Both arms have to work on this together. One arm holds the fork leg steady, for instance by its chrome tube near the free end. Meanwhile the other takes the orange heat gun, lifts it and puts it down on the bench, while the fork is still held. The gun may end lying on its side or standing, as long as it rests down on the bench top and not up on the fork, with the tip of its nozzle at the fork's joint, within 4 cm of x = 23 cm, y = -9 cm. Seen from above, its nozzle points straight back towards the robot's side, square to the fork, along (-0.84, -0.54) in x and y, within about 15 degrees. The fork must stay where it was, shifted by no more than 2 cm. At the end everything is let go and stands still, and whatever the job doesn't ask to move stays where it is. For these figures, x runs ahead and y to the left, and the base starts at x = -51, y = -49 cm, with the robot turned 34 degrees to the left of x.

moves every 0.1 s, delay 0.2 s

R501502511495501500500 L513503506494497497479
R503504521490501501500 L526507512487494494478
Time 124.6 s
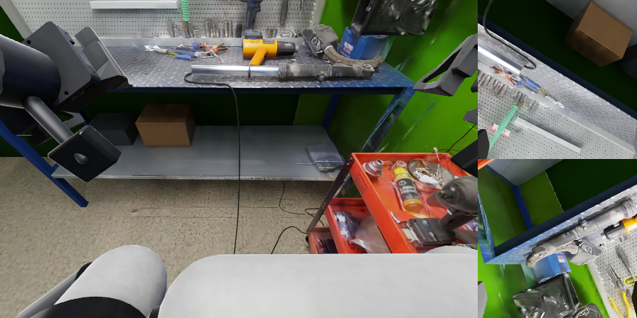C546 R578539316501563578413463531089e616564226 L452538316502564577417544466089e416565226

R502503518491501500500 L525509509489497497489
R502502517492501500500 L525508510489498497500
R503504522489502500500 L528509513486494493500
R503503519491502500500 L525508509489497496500
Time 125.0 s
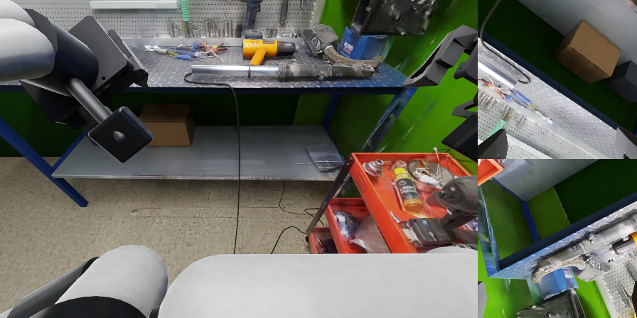C546 R579541325501574568414466538089e620557233 L462540321502575566425545451066e413556234

R500502518492501499500 L525508508489497497500
R504503522490502500500 L528510511485494493500
R503503518491502500500 L524508509488497496500
R501502517492501500500 L523506509489497496500
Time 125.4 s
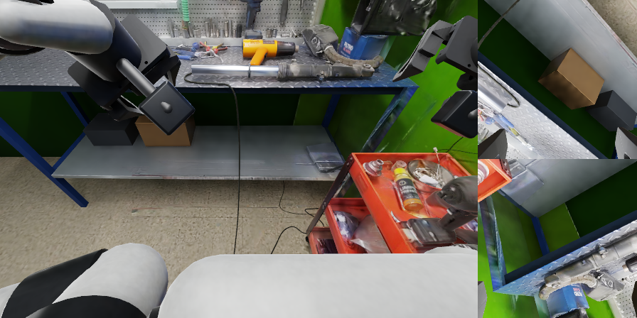C546 R580543332501581558415470543089e622550241 L471543325504583555432543440066e411547243

R503502522490502501500 L527507512486494493500
R502503518491502500500 L523507509489497496500
R499502517491500500500 L525506509489497496500
R500503521489501501500 L529507513486494493500
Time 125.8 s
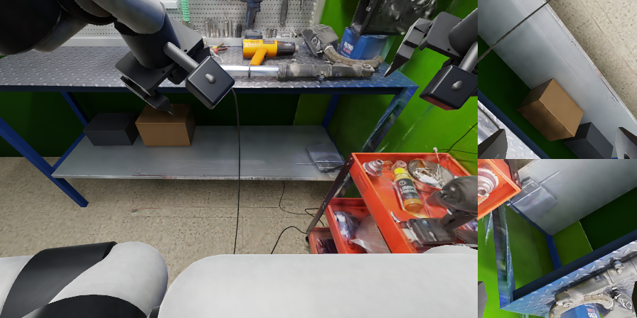C546 R582544340502588548416476549089e622543250 L480545329506590542438537431066e412535255

R503504518491501500500 L524506511490496495500
R499502516492500499500e497474517 L525507509490497496500
R500502520489500500500e494466521 L529506512486494493500e518469526
R499497516493500500500 L523507510489496495500e516473520
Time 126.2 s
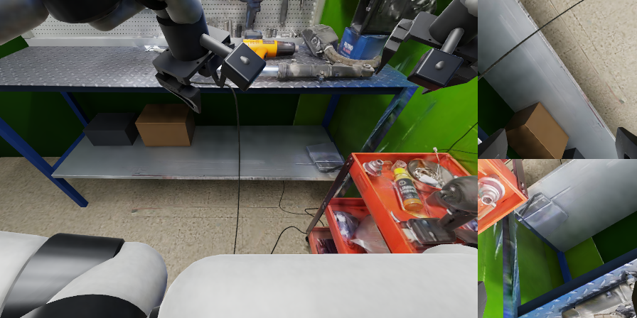C546 R584547348502595532418484555089e621533259 L491548335514596526448529420066e417524266

R496492518495499500500 L524504509491496496500
R499500522490500501500 L529503513488494493500
R501504518491501501500 L522507511489495496500
R498503516493500500500e484468517 L521509509489496496500
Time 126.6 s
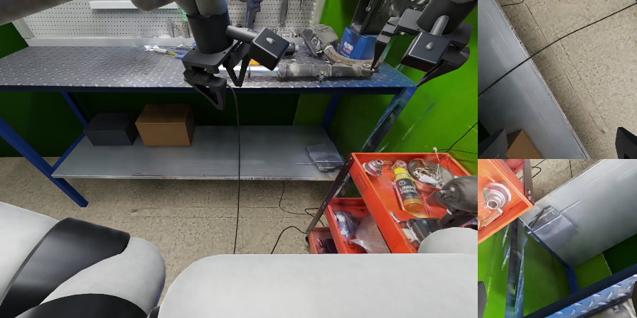C546 R585546356502598521419489558089e617522267 L502548339519597513455521413066e424516275

R498503517492499501500e480464518 L522509510488495494500
R500499518493500500500 L522510511489495495500e520488518
R495494511 L513509504493497498500e513490510
R497499508497500499500 L510504505495497498500
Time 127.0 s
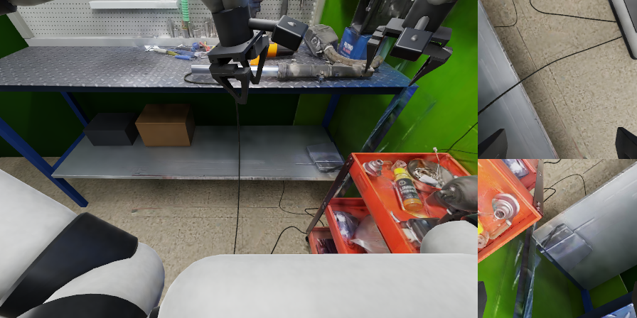C546 R585548361501599510420494559089e611513274 L509551343526597501461511409066e430512281

R500503508495500500500e481480512 L513498505495498497500
R501505509495500500500e479478514 L512502506495497497500
R497499508497500500500 L509506503495498498500
R494494507 L506506504495497498500
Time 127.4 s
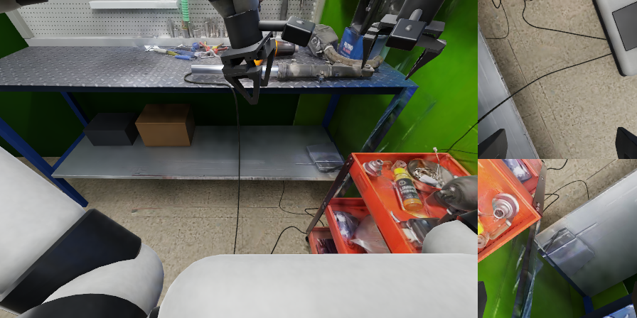C546 R587550364501600504421499561089e605508279 L514551344528596497463507407066e435510285

R499499506498499500500 L506505504495497498500
R501503505496500500500e482488511 L506505503495498498500
R501505504496500500500e480487512 L506505503496498498500e508495504
R497501504 L505506503496498499500e506495503
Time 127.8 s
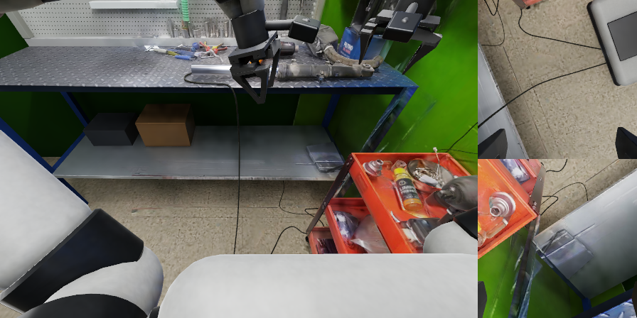C546 R586548367500600502421499561089e600504283 L517552346530595493465504406066e438509287

R494495505 L503502502
R497498502 L503498500
R497500501 L501498499
R497501500
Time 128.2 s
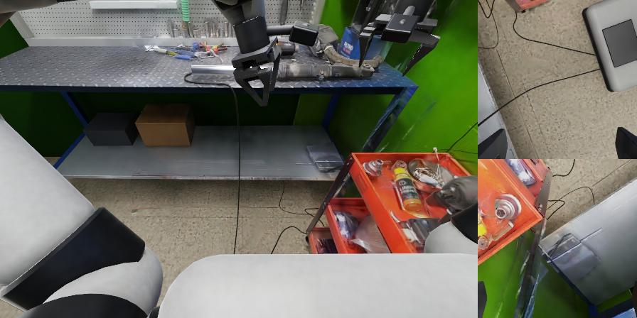C546 R586548368501600500421501561089e596502285 L517554347531595490467501405066e439509288

R497501500
R498500500
hold
hold
hold
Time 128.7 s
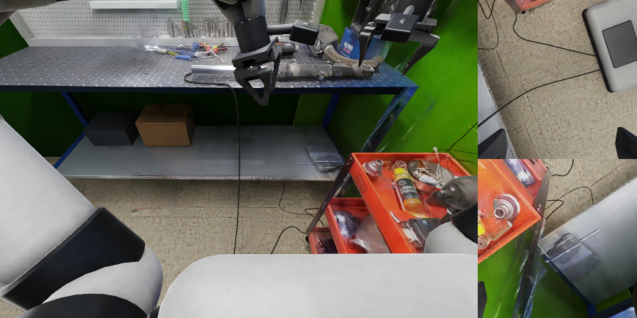C546 R586548368501600501420500560089e596502286 L518554347531594490467501405066e439509289

B505500501
B510500503
B515500505
B518500506
B519500507
B519500507
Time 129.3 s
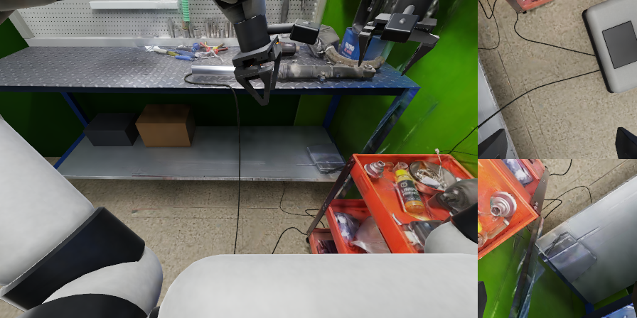C546 R586548368501600501420500560089e596502285 L518554347531594490467501405066e439509288

B518500507
B518500507
B518500507
B519501507
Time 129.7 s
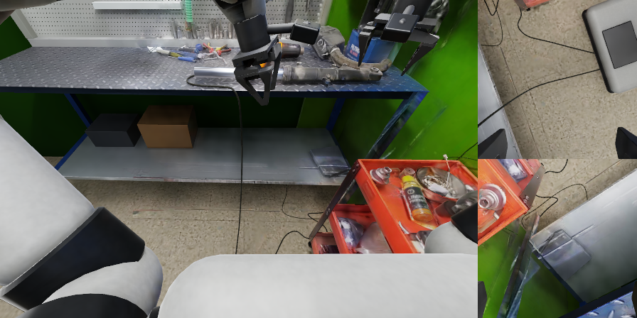C546 R586548368501600501420500560089e596502285 L518554347531594490467501405066e439509288

B519501507
B519501507
B519501507
B518501507
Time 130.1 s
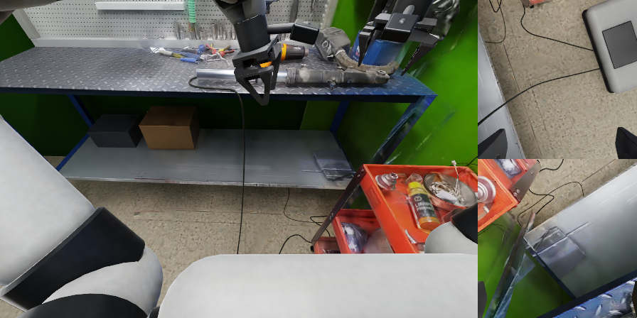C546 R586548368501600501420500560089e596502285 L518554347531594490467501405066e439509288

B518501507
B518501507
B519501507
B519501507
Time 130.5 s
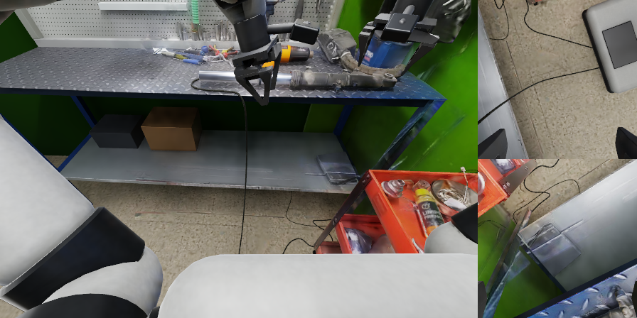C546 R586548368501600501420500560089e596502285 L518554347531594490467501405066e439509288

B519501507
B519501507
B519501507
B519501507
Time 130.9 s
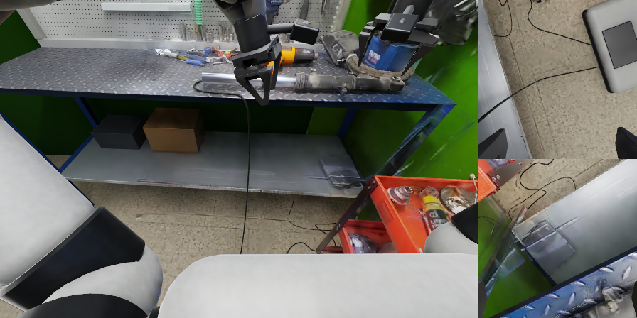C546 R586548368501600501420500560089e596502285 L518554347531594490467501405066e439509288

B518501507
B518501507
B518501507
B519501507
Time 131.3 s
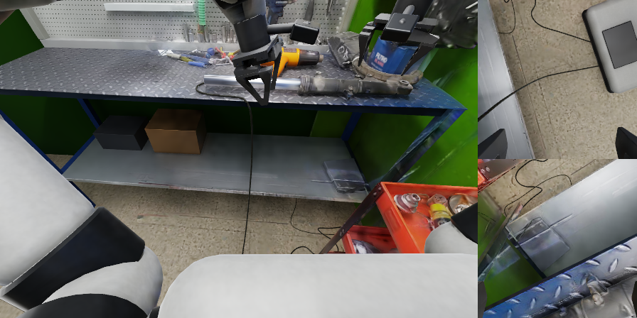C546 R586548368501600501420500560089e596502285 L518554347531594490467501405066e439509288

B519501507
B519501507
B519501507
B519501507
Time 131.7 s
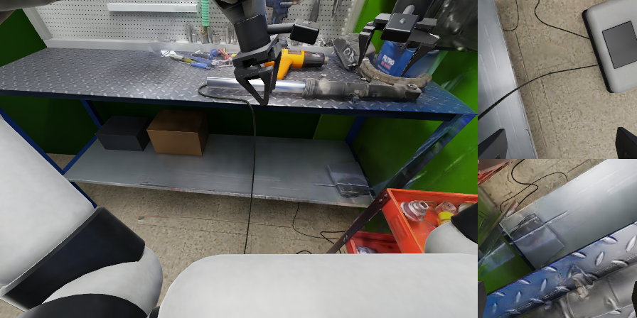C546 R586548368501600501420500560089e596502285 L518554347531594490467501405066e439509288

B519502507
B519502507
B518501507
B518501507
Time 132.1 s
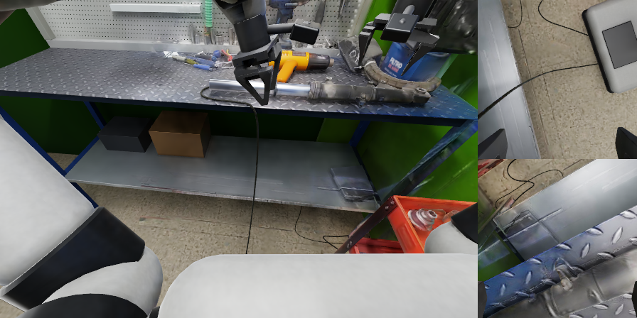C546 R586548368501600501420500560089e596502285 L518554347531594490467501405066e439509288

B518501507
B519501507
B519501507
B519501507
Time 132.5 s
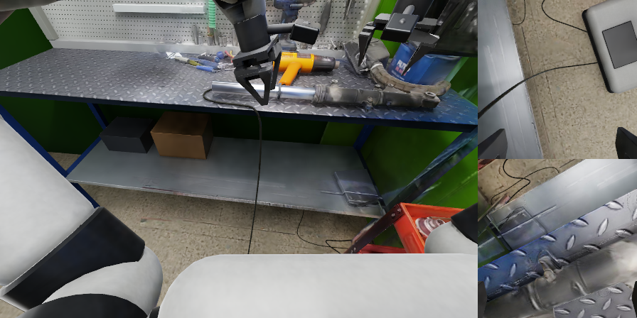C546 R586548368501600501420500560089e596502285 L518554347531594490467501405066e439509288

B519501507
B519501507
B519501507
B519501507
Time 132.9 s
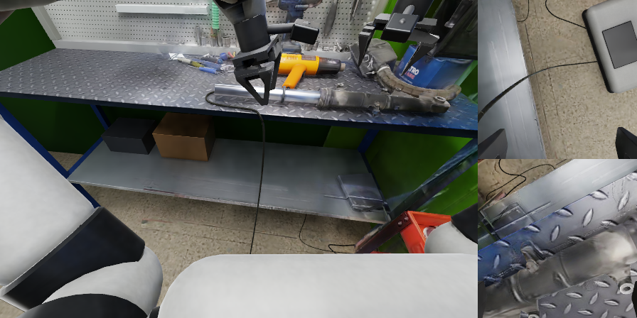C546 R586548368501600501420500560089e596502285 L518554347531594490467501405066e439509288

B519501507
B518501507
B518501507
B518501507
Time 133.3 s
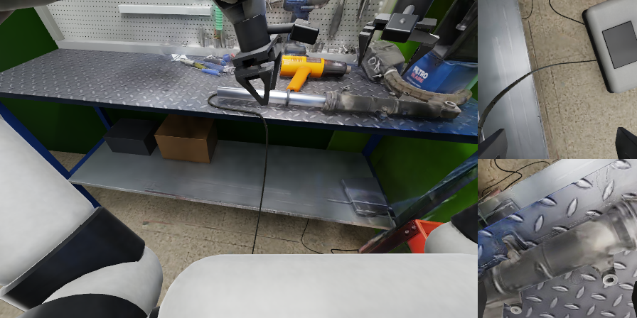C546 R586548368501600501420500560089e596502285 L518554347531594490467501405066e439509288

B519501507
B519501507
B519502507
B519502507
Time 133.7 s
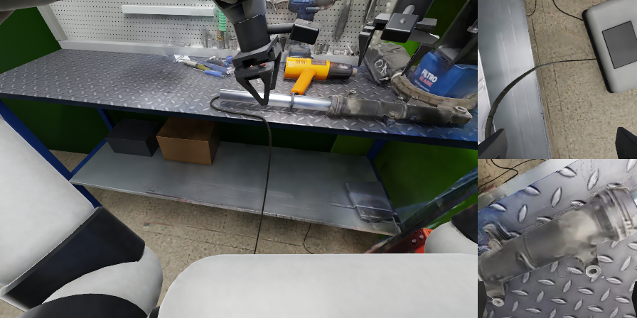C546 R586548368501600501420500560089e596502285 L518554347531594490467501405066e439509288

B519501507
B519501507
B519501507
B519501507
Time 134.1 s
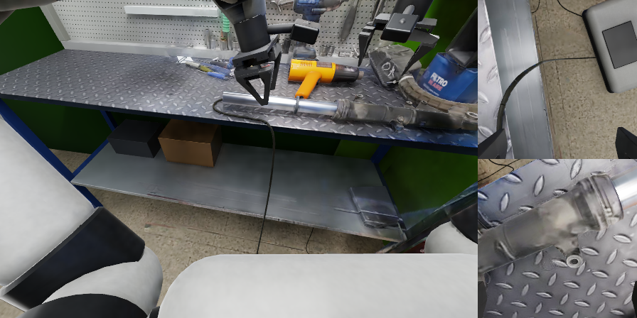C546 R586548368501600501420500560089e596502285 L518554347531594490467501405066e439509288

B519501507
B519501507
B519501507
B518501507
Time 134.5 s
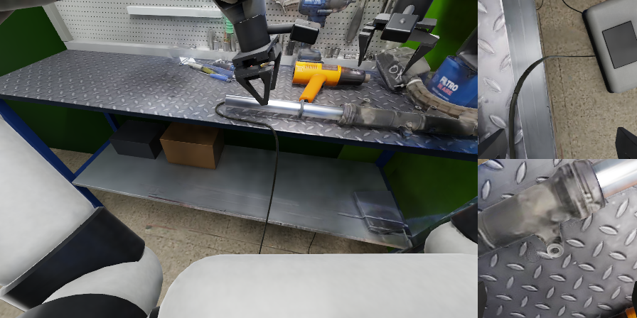C546 R586548368501600501420500560089e596502285 L518554347531594490467501405066e439509288

B518501507
B518501507
B519501507
B519501507
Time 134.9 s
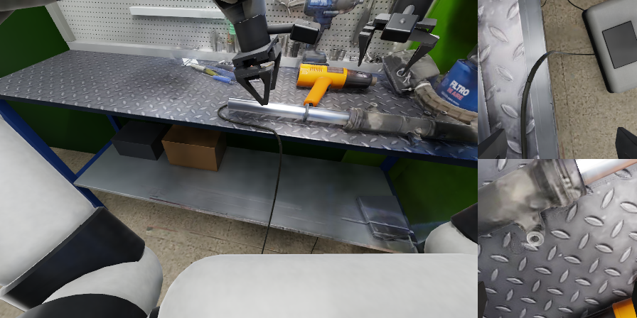C546 R586548368501600501420500560089e596502285 L518554347531594490467501405066e439509288

B519501507
B519501507
B519501507
B519501507
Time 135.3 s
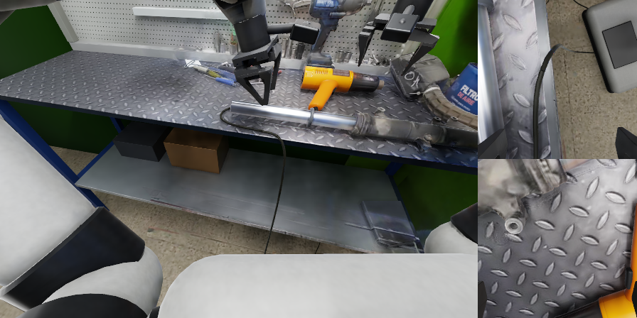C546 R586548368501600501420500560089e596502285 L518554347531594490467501405066e439509288

B519501507
B519501507
B519501507
B519501507
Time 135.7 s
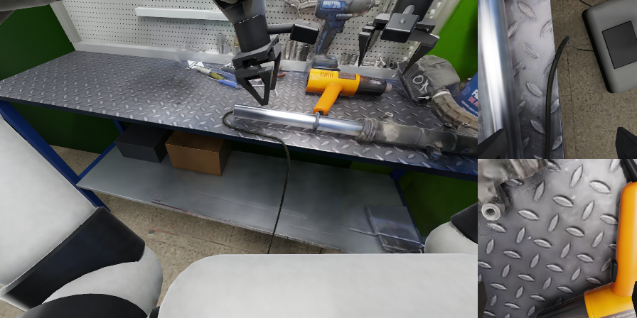C546 R586548368501600501420500560089e596502285 L518554347531594490467501405066e439509288

B519501507
B519501507
B518501507
B518501507
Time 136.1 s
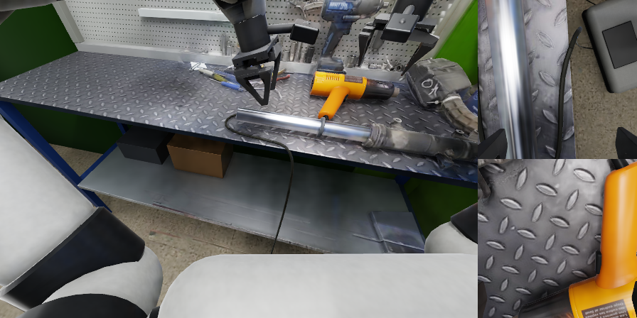C546 R586548368501600501420500560089e596502285 L518554347531594490467501405066e439509288

B518501507
B519501507
B519501507
B519501507
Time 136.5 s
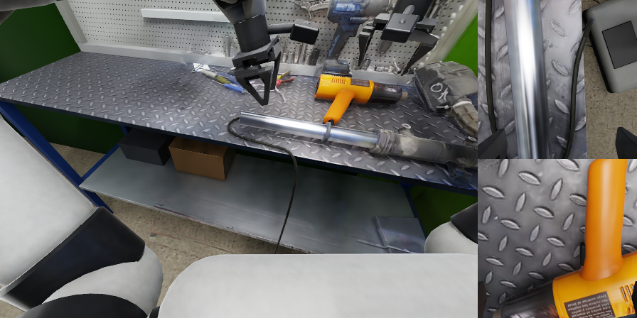C546 R586548368501600501420500560089e596502285 L518554347531594490467501405066e439509288

B519501507
B519501507
B519501507
B519501507
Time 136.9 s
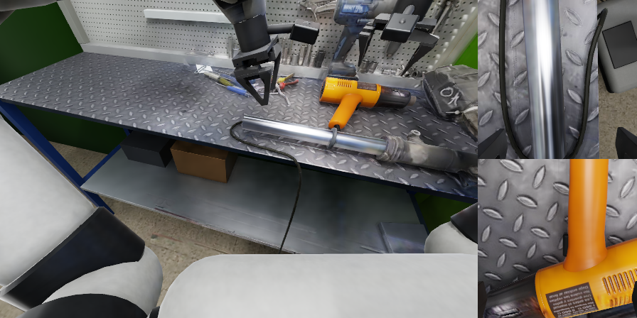C546 R586548368501600501420500560089e596502285 L518554347531594490467501405066e439509288

B514501505
B509501503
hold
hold
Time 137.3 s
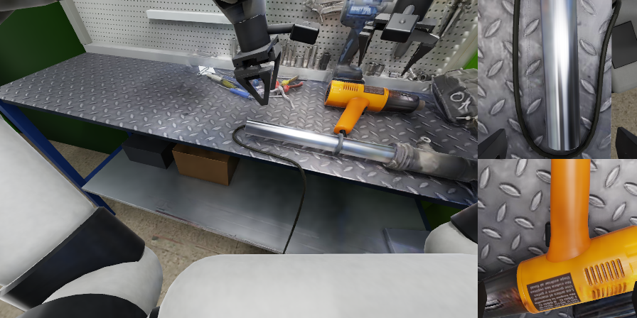C546 R586548368501600501420500560089e596502284 L518554347531594490467501405066e439509288

hold
hold
R497513502499501500482 L499515499
R495526504499501500482 L498530497
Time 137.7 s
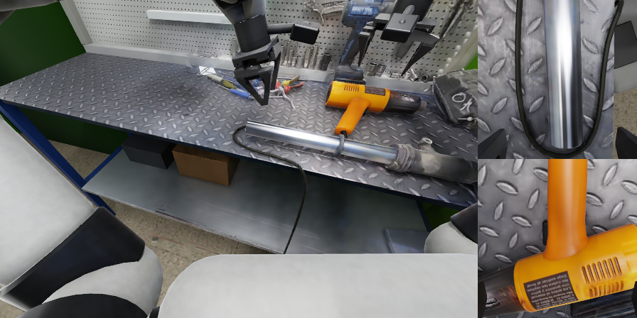C546 R585549368500600501420500560085e596503285 L518554347531594490467501405066e439510289

R495530504499501499491 L499534497
R498527502 L498533500
R498521502 L498528503
R499518502 L498527502
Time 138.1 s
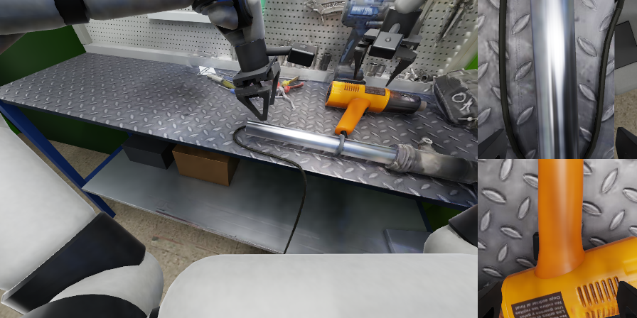C546 R583559369501600500420501560070e596504286 L518565345531594489467500406066e438513289

R500513501 L498519502
R502510501 L498515503
R501509502 L499513504e500497500
R501510501 L499515502e501496500
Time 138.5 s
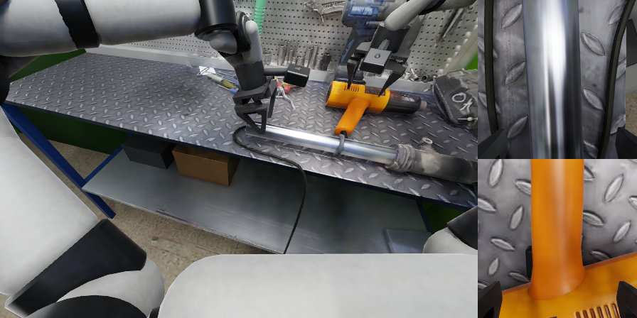C546 R583564370501600500420501560070e597506287 L518572345532594489467500406066e437516290

R501509501 L499512501
R501506501 L503504501
R501505502 L502505501
R501506501 L501507501
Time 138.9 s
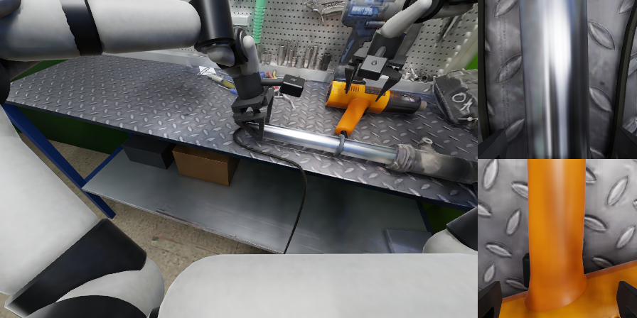C546 R583566370501600500420501560070e597506287 L517576345532594489467500405066e437516291

R501507501 L501509501
R501507501 L501510501e502495500
R501504501 L500509500500499500460e502495500
R501502501e504506500 L500503500501499500460
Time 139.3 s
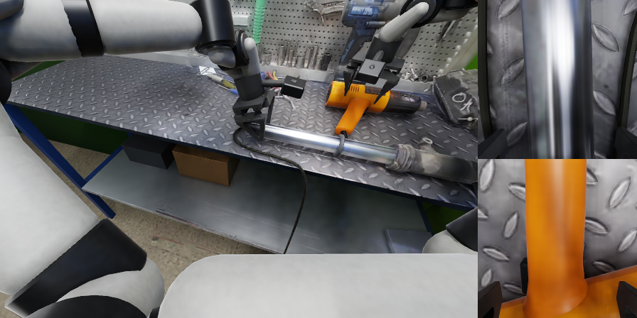C546 R583568370501600500420501560070e598507287 L517579346532594489467500406066e437516291

R501501501e503505500 L502497502502500499460
R504502500 L501498501501500500464
R505501500 L501498501501500500464
R505501500 L501498501501500500464
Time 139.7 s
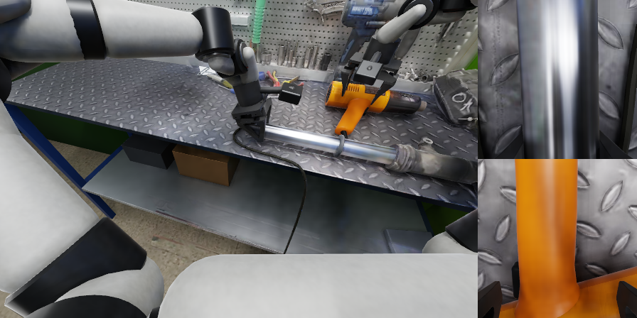C546 R582569370500600500420499560070e598508287 L517580345532594489468500405037e437515291

R503500501 L501498501
R502500500 L501498501
L501498501
L501498501
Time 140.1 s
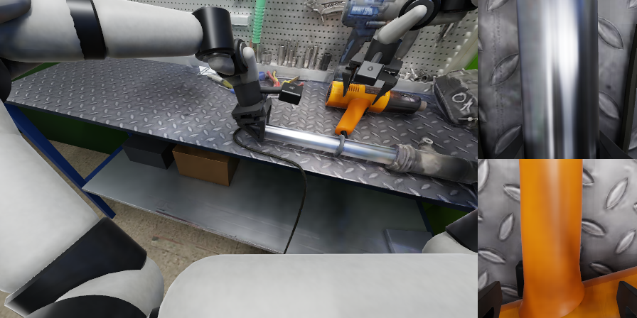C546 R582569370500600500420500560070e599508287 L517580345532594489468500405037e437515291

L501498501
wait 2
R503515499
R506529498
R502533498
R499527499499501502500
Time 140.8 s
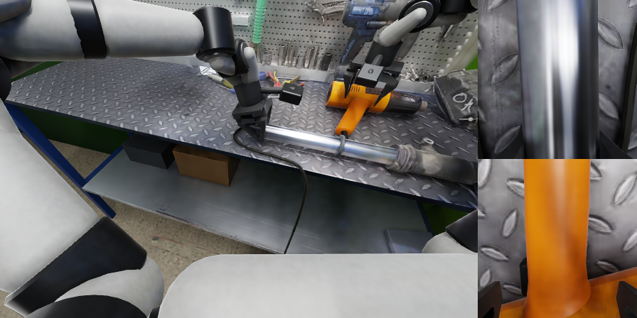C546 R585576369502600500421502561070e599510287 L517580345531594489468500405037e438515291

R499514503
R499505504e503511502
R499503503500499500460e503509502
R500503500500500500460
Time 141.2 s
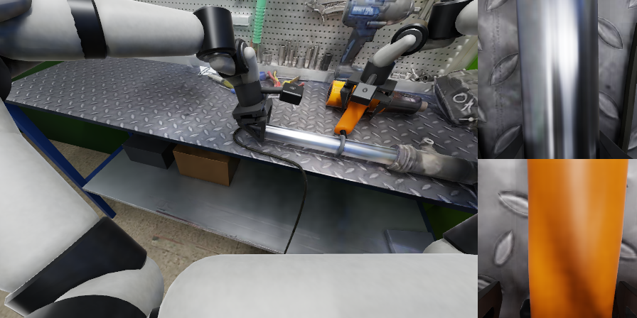C546 R585581370501600500421501561070e601513288 L517580345531594489468500405037e438515291

R502501500500500500460
R501500501500500500460
R500500500500500500460
R501500500500500500460
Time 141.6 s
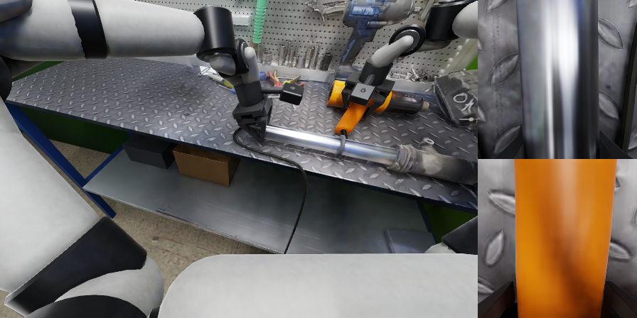C546 R585581370500600500421501561054e601515288 L517580345531594489468500405037e438515291

R500490500
R500479500
R500470498500506500490
R497460499502512500490
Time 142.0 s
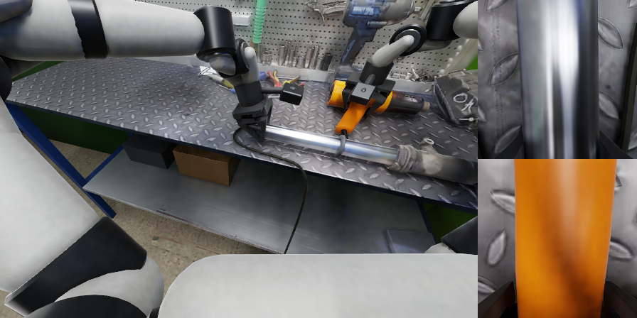C546 R586580369500600497421502562055e601513287 L517580345531594489468500405037e438515291

R491458500504516500490
R492462499504518500490
R492472497503519500490
R493477497503519500490
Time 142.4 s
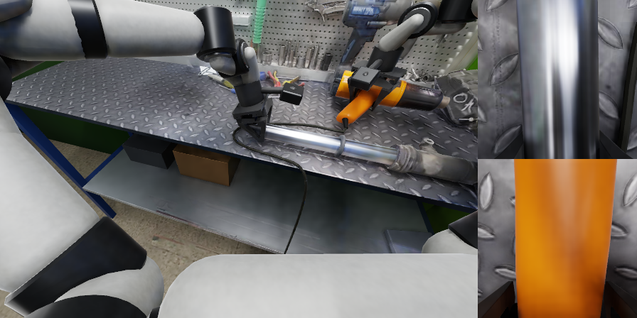C546 R585570367501600497437503577055e602507283 L517580345531594489468500405037e438515291

R492482499503519500490
R491485501504518501490
R492488503504518500490
R492489505503519500490e488484497
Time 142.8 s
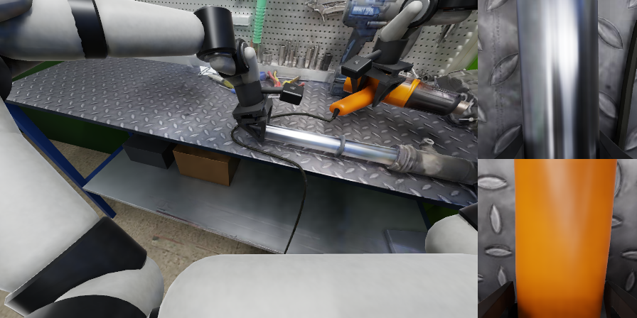C546 R583567365501600496464504593055e601501279 L517580345531594489468500405037e438515291

R493488507503519500490e486485501
R492489508503518499490
R493490510504518499490
R493490512504518499490
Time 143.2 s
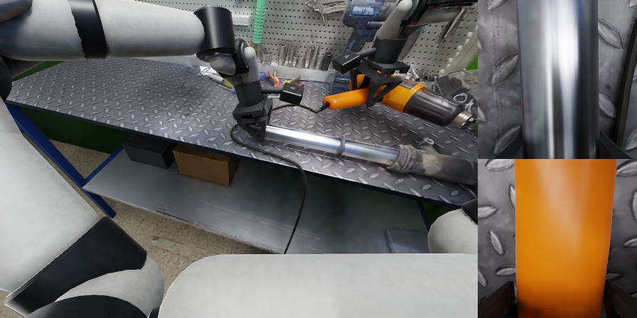C546 R582567365499600496489504599055e597498279 L517580345531594489468500405037e438515291

R494490514503518499490
R496491517503519499490e491505512
R498495518503519498490e494510514
R498500516502519499490
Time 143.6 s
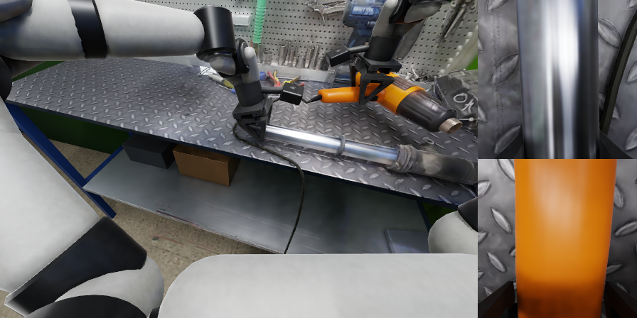C546 R580566369500600497517503599055e593497283 L517580345531594489468500405037e438515291

R500504513501518500490
R498502513502514500490
R499498514503511499490e497513511
R498495511503506499490e502512506
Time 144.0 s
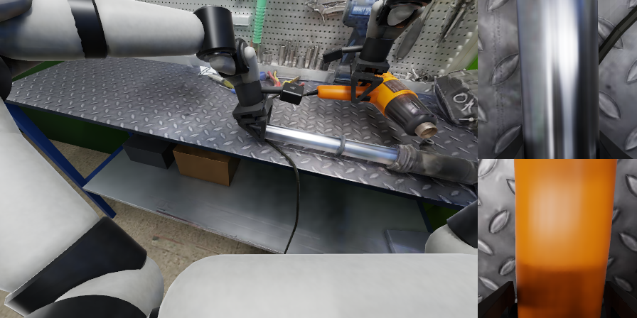C546 R581570373499600496541504591055e590501289 L517580345531594489468500405037e438515291

R499496508502505499490
R502498507502508499490
R500496509503508500490
R498497510503507500490e498511507
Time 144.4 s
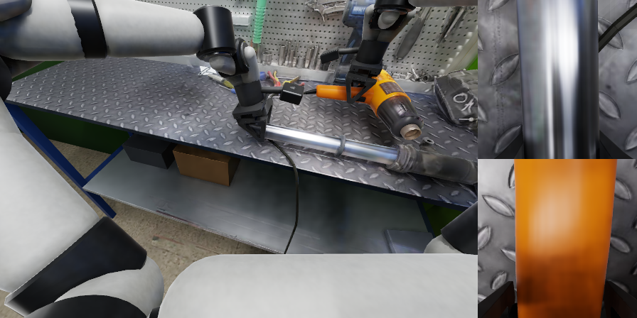C546 R581571376500600497552503586055e589506292 L517580345531594489468500405037e438515291

R499496510503507499490e499513507
R500495507502504499490
R500494504
R499492504
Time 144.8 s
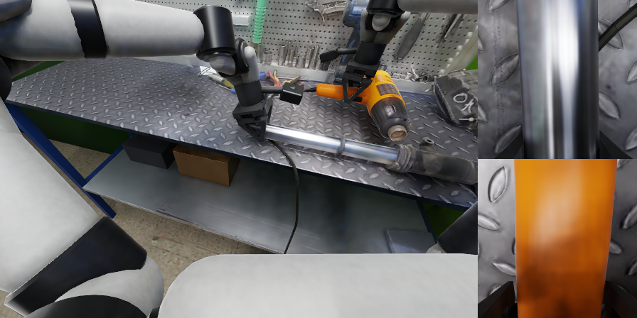C546 R581573378500600498558502581055e589509294 L517580345531594489468500405037e438515291

R499490504
R499490504
R499491503
R499494502
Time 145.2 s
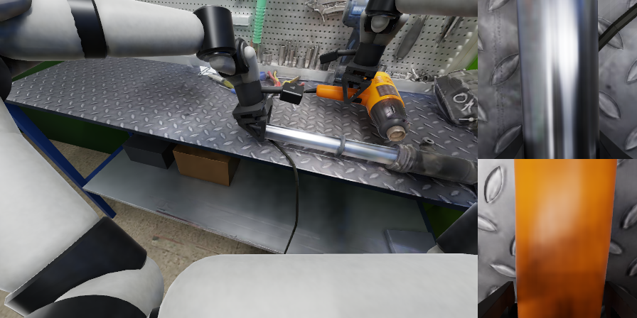C546 R581572378500600498558501581055e589509295 L517580345531594489468500405037e438515291

R500497501
hold
hold
hold
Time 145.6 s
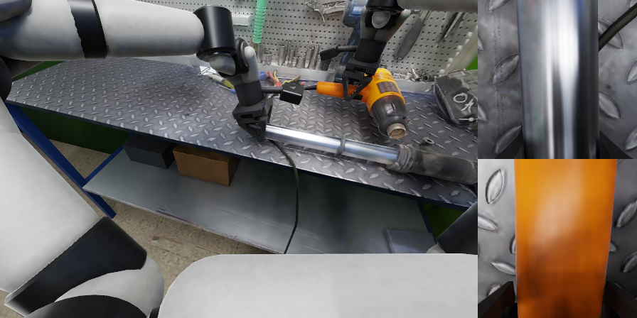C546 R581571378500600500558500582055e588509295 L517580345531594489468500405037e438515291

hold
R499504503
R499509505
R498516503
R498521500
R498519500e507517503
R498516499e507516502
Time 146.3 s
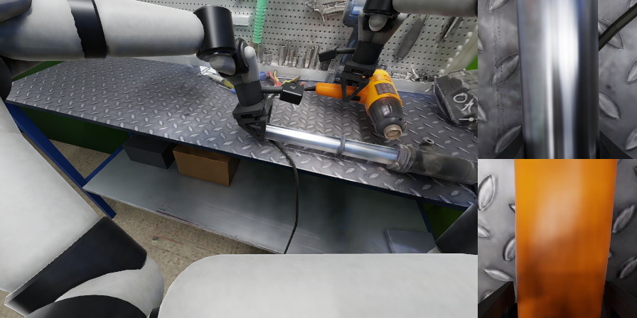C546 R581574380501600500558500581055e588511296 L517580345531594489468500405037e438515291

R501512498
R504510498
R502509499
R501510500
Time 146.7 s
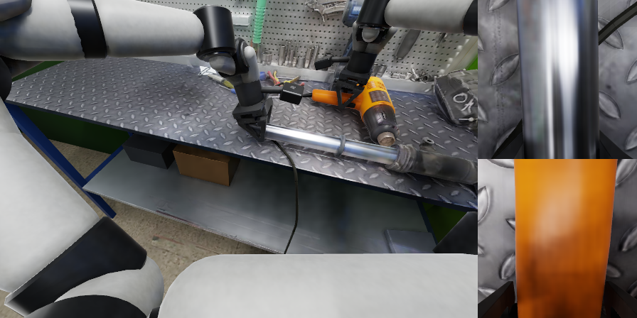C546 R580578380500600499558500582055e589515297 L517580345531594489468500405037e438515291

R501510500
R501510499
R501508499
R500507498499500501514
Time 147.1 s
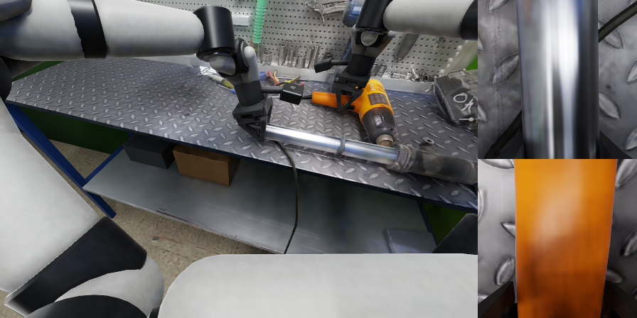C546 R580580380501600500558500582055e590516297 L517580345531594489468500405037e438515291

R500506498499500501514
R500506498499500501513
R500507497
R500508497
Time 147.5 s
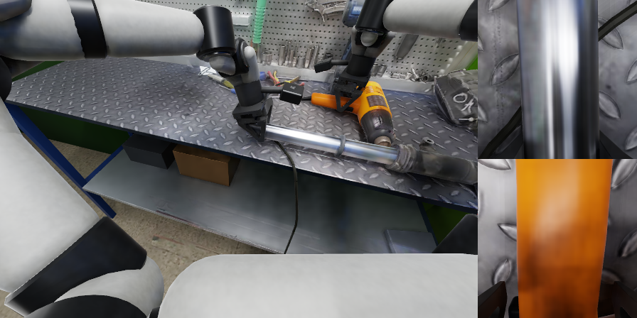C546 R580579380501600500558499582067e590516297 L517580345531594489468500405037e438515291

R500508497
R500506498
R500505499
R499502499
hold
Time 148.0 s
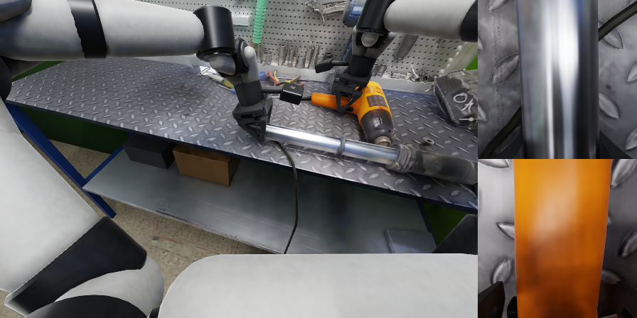C546 R581580380500600500558500581067e590516297 L517580345531594489468500405037e438515291

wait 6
R500491500 L500500500500500500532
R499481500 L500500500500500500532
R498468498 L497494500500500500528
R497459497 L494495496498501501508
R498468498 L494496496
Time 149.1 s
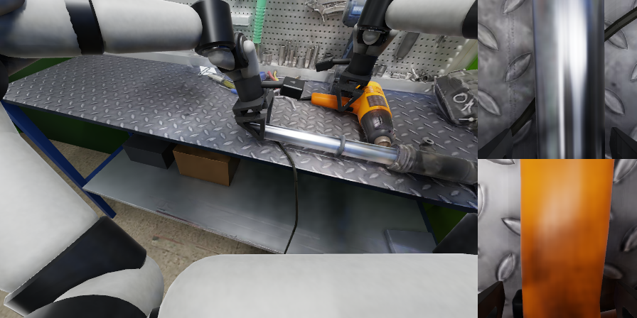C546 R580576379499600499558501581067e589514296 L517577347533594492469503405066e437514290

R498468493 L491487498
R498464486 L488478499
R496460478 L486468503
R495458474 L484468503
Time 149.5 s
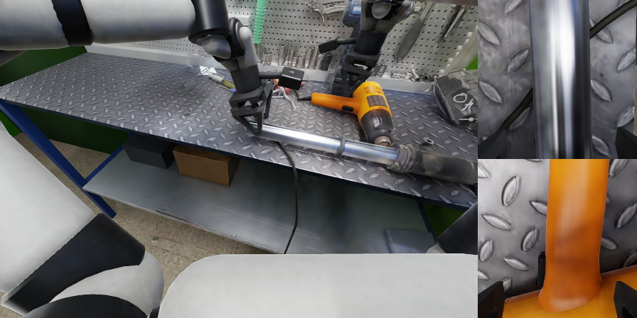C546 R578564376500600498557502582067e589507292 L515569347533594490467502406066e436512288

R497476482 L489486501
R500489495 L494501500
R501497499 L497511498498500502500
R501498500 L497512497497500502500
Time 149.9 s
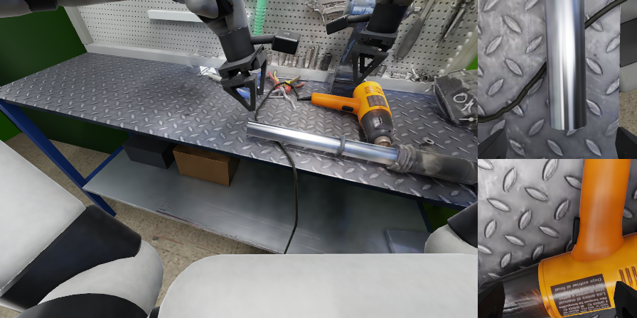C546 R576553370500600500557500582067e590500287 L512557348534594492468504405066e435509285

R501498500 L497512497497500502500
R501498499 L498508498
L499506498
L499504499
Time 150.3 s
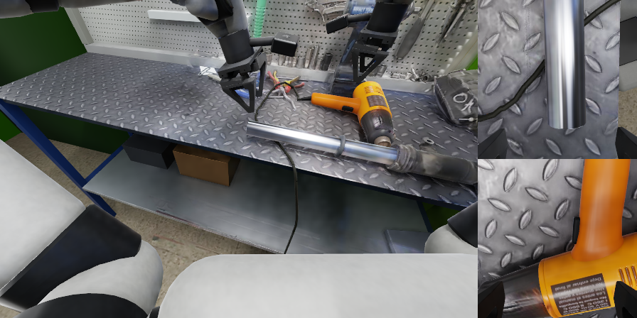C546 R577553369500600500557500582067e590500286 L511559348533594491468502405066e435509285

L499503499
hold
hold
hold
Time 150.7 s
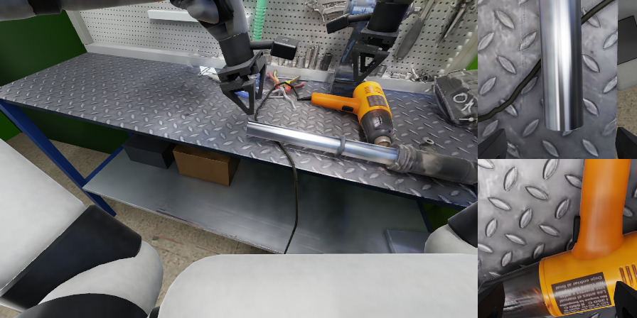C546 R577553369500600500558500582067e591500286 L511560348532594490468501405066e435509286

hold
hold
hold
hold
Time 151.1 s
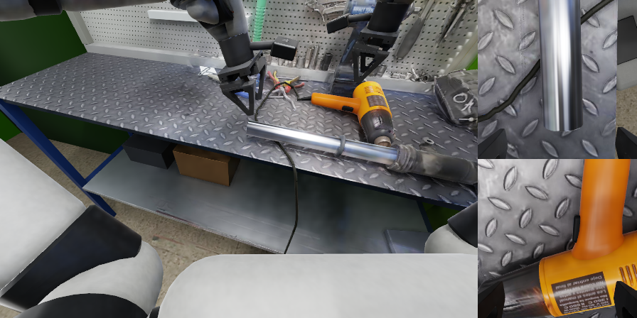C546 R577553369500600500558500582067e591500286 L511560348532594490468501405066e435509286

hold
hold
hold
hold
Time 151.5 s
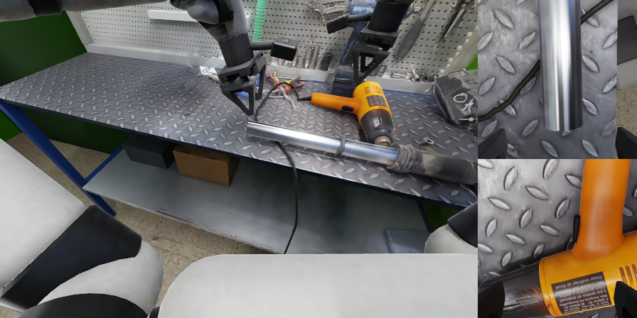C546 R577553369500600500558500582067e591500286 L511560348532594490468501405066e435509286

hold
hold
hold
hold
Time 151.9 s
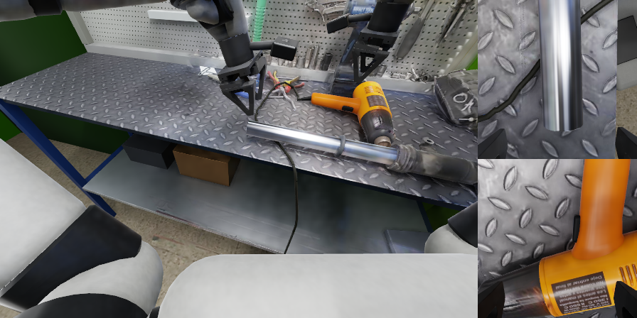C546 R577553369500600500558500582067e591500286 L511560348532594490468501405066e435509286

done
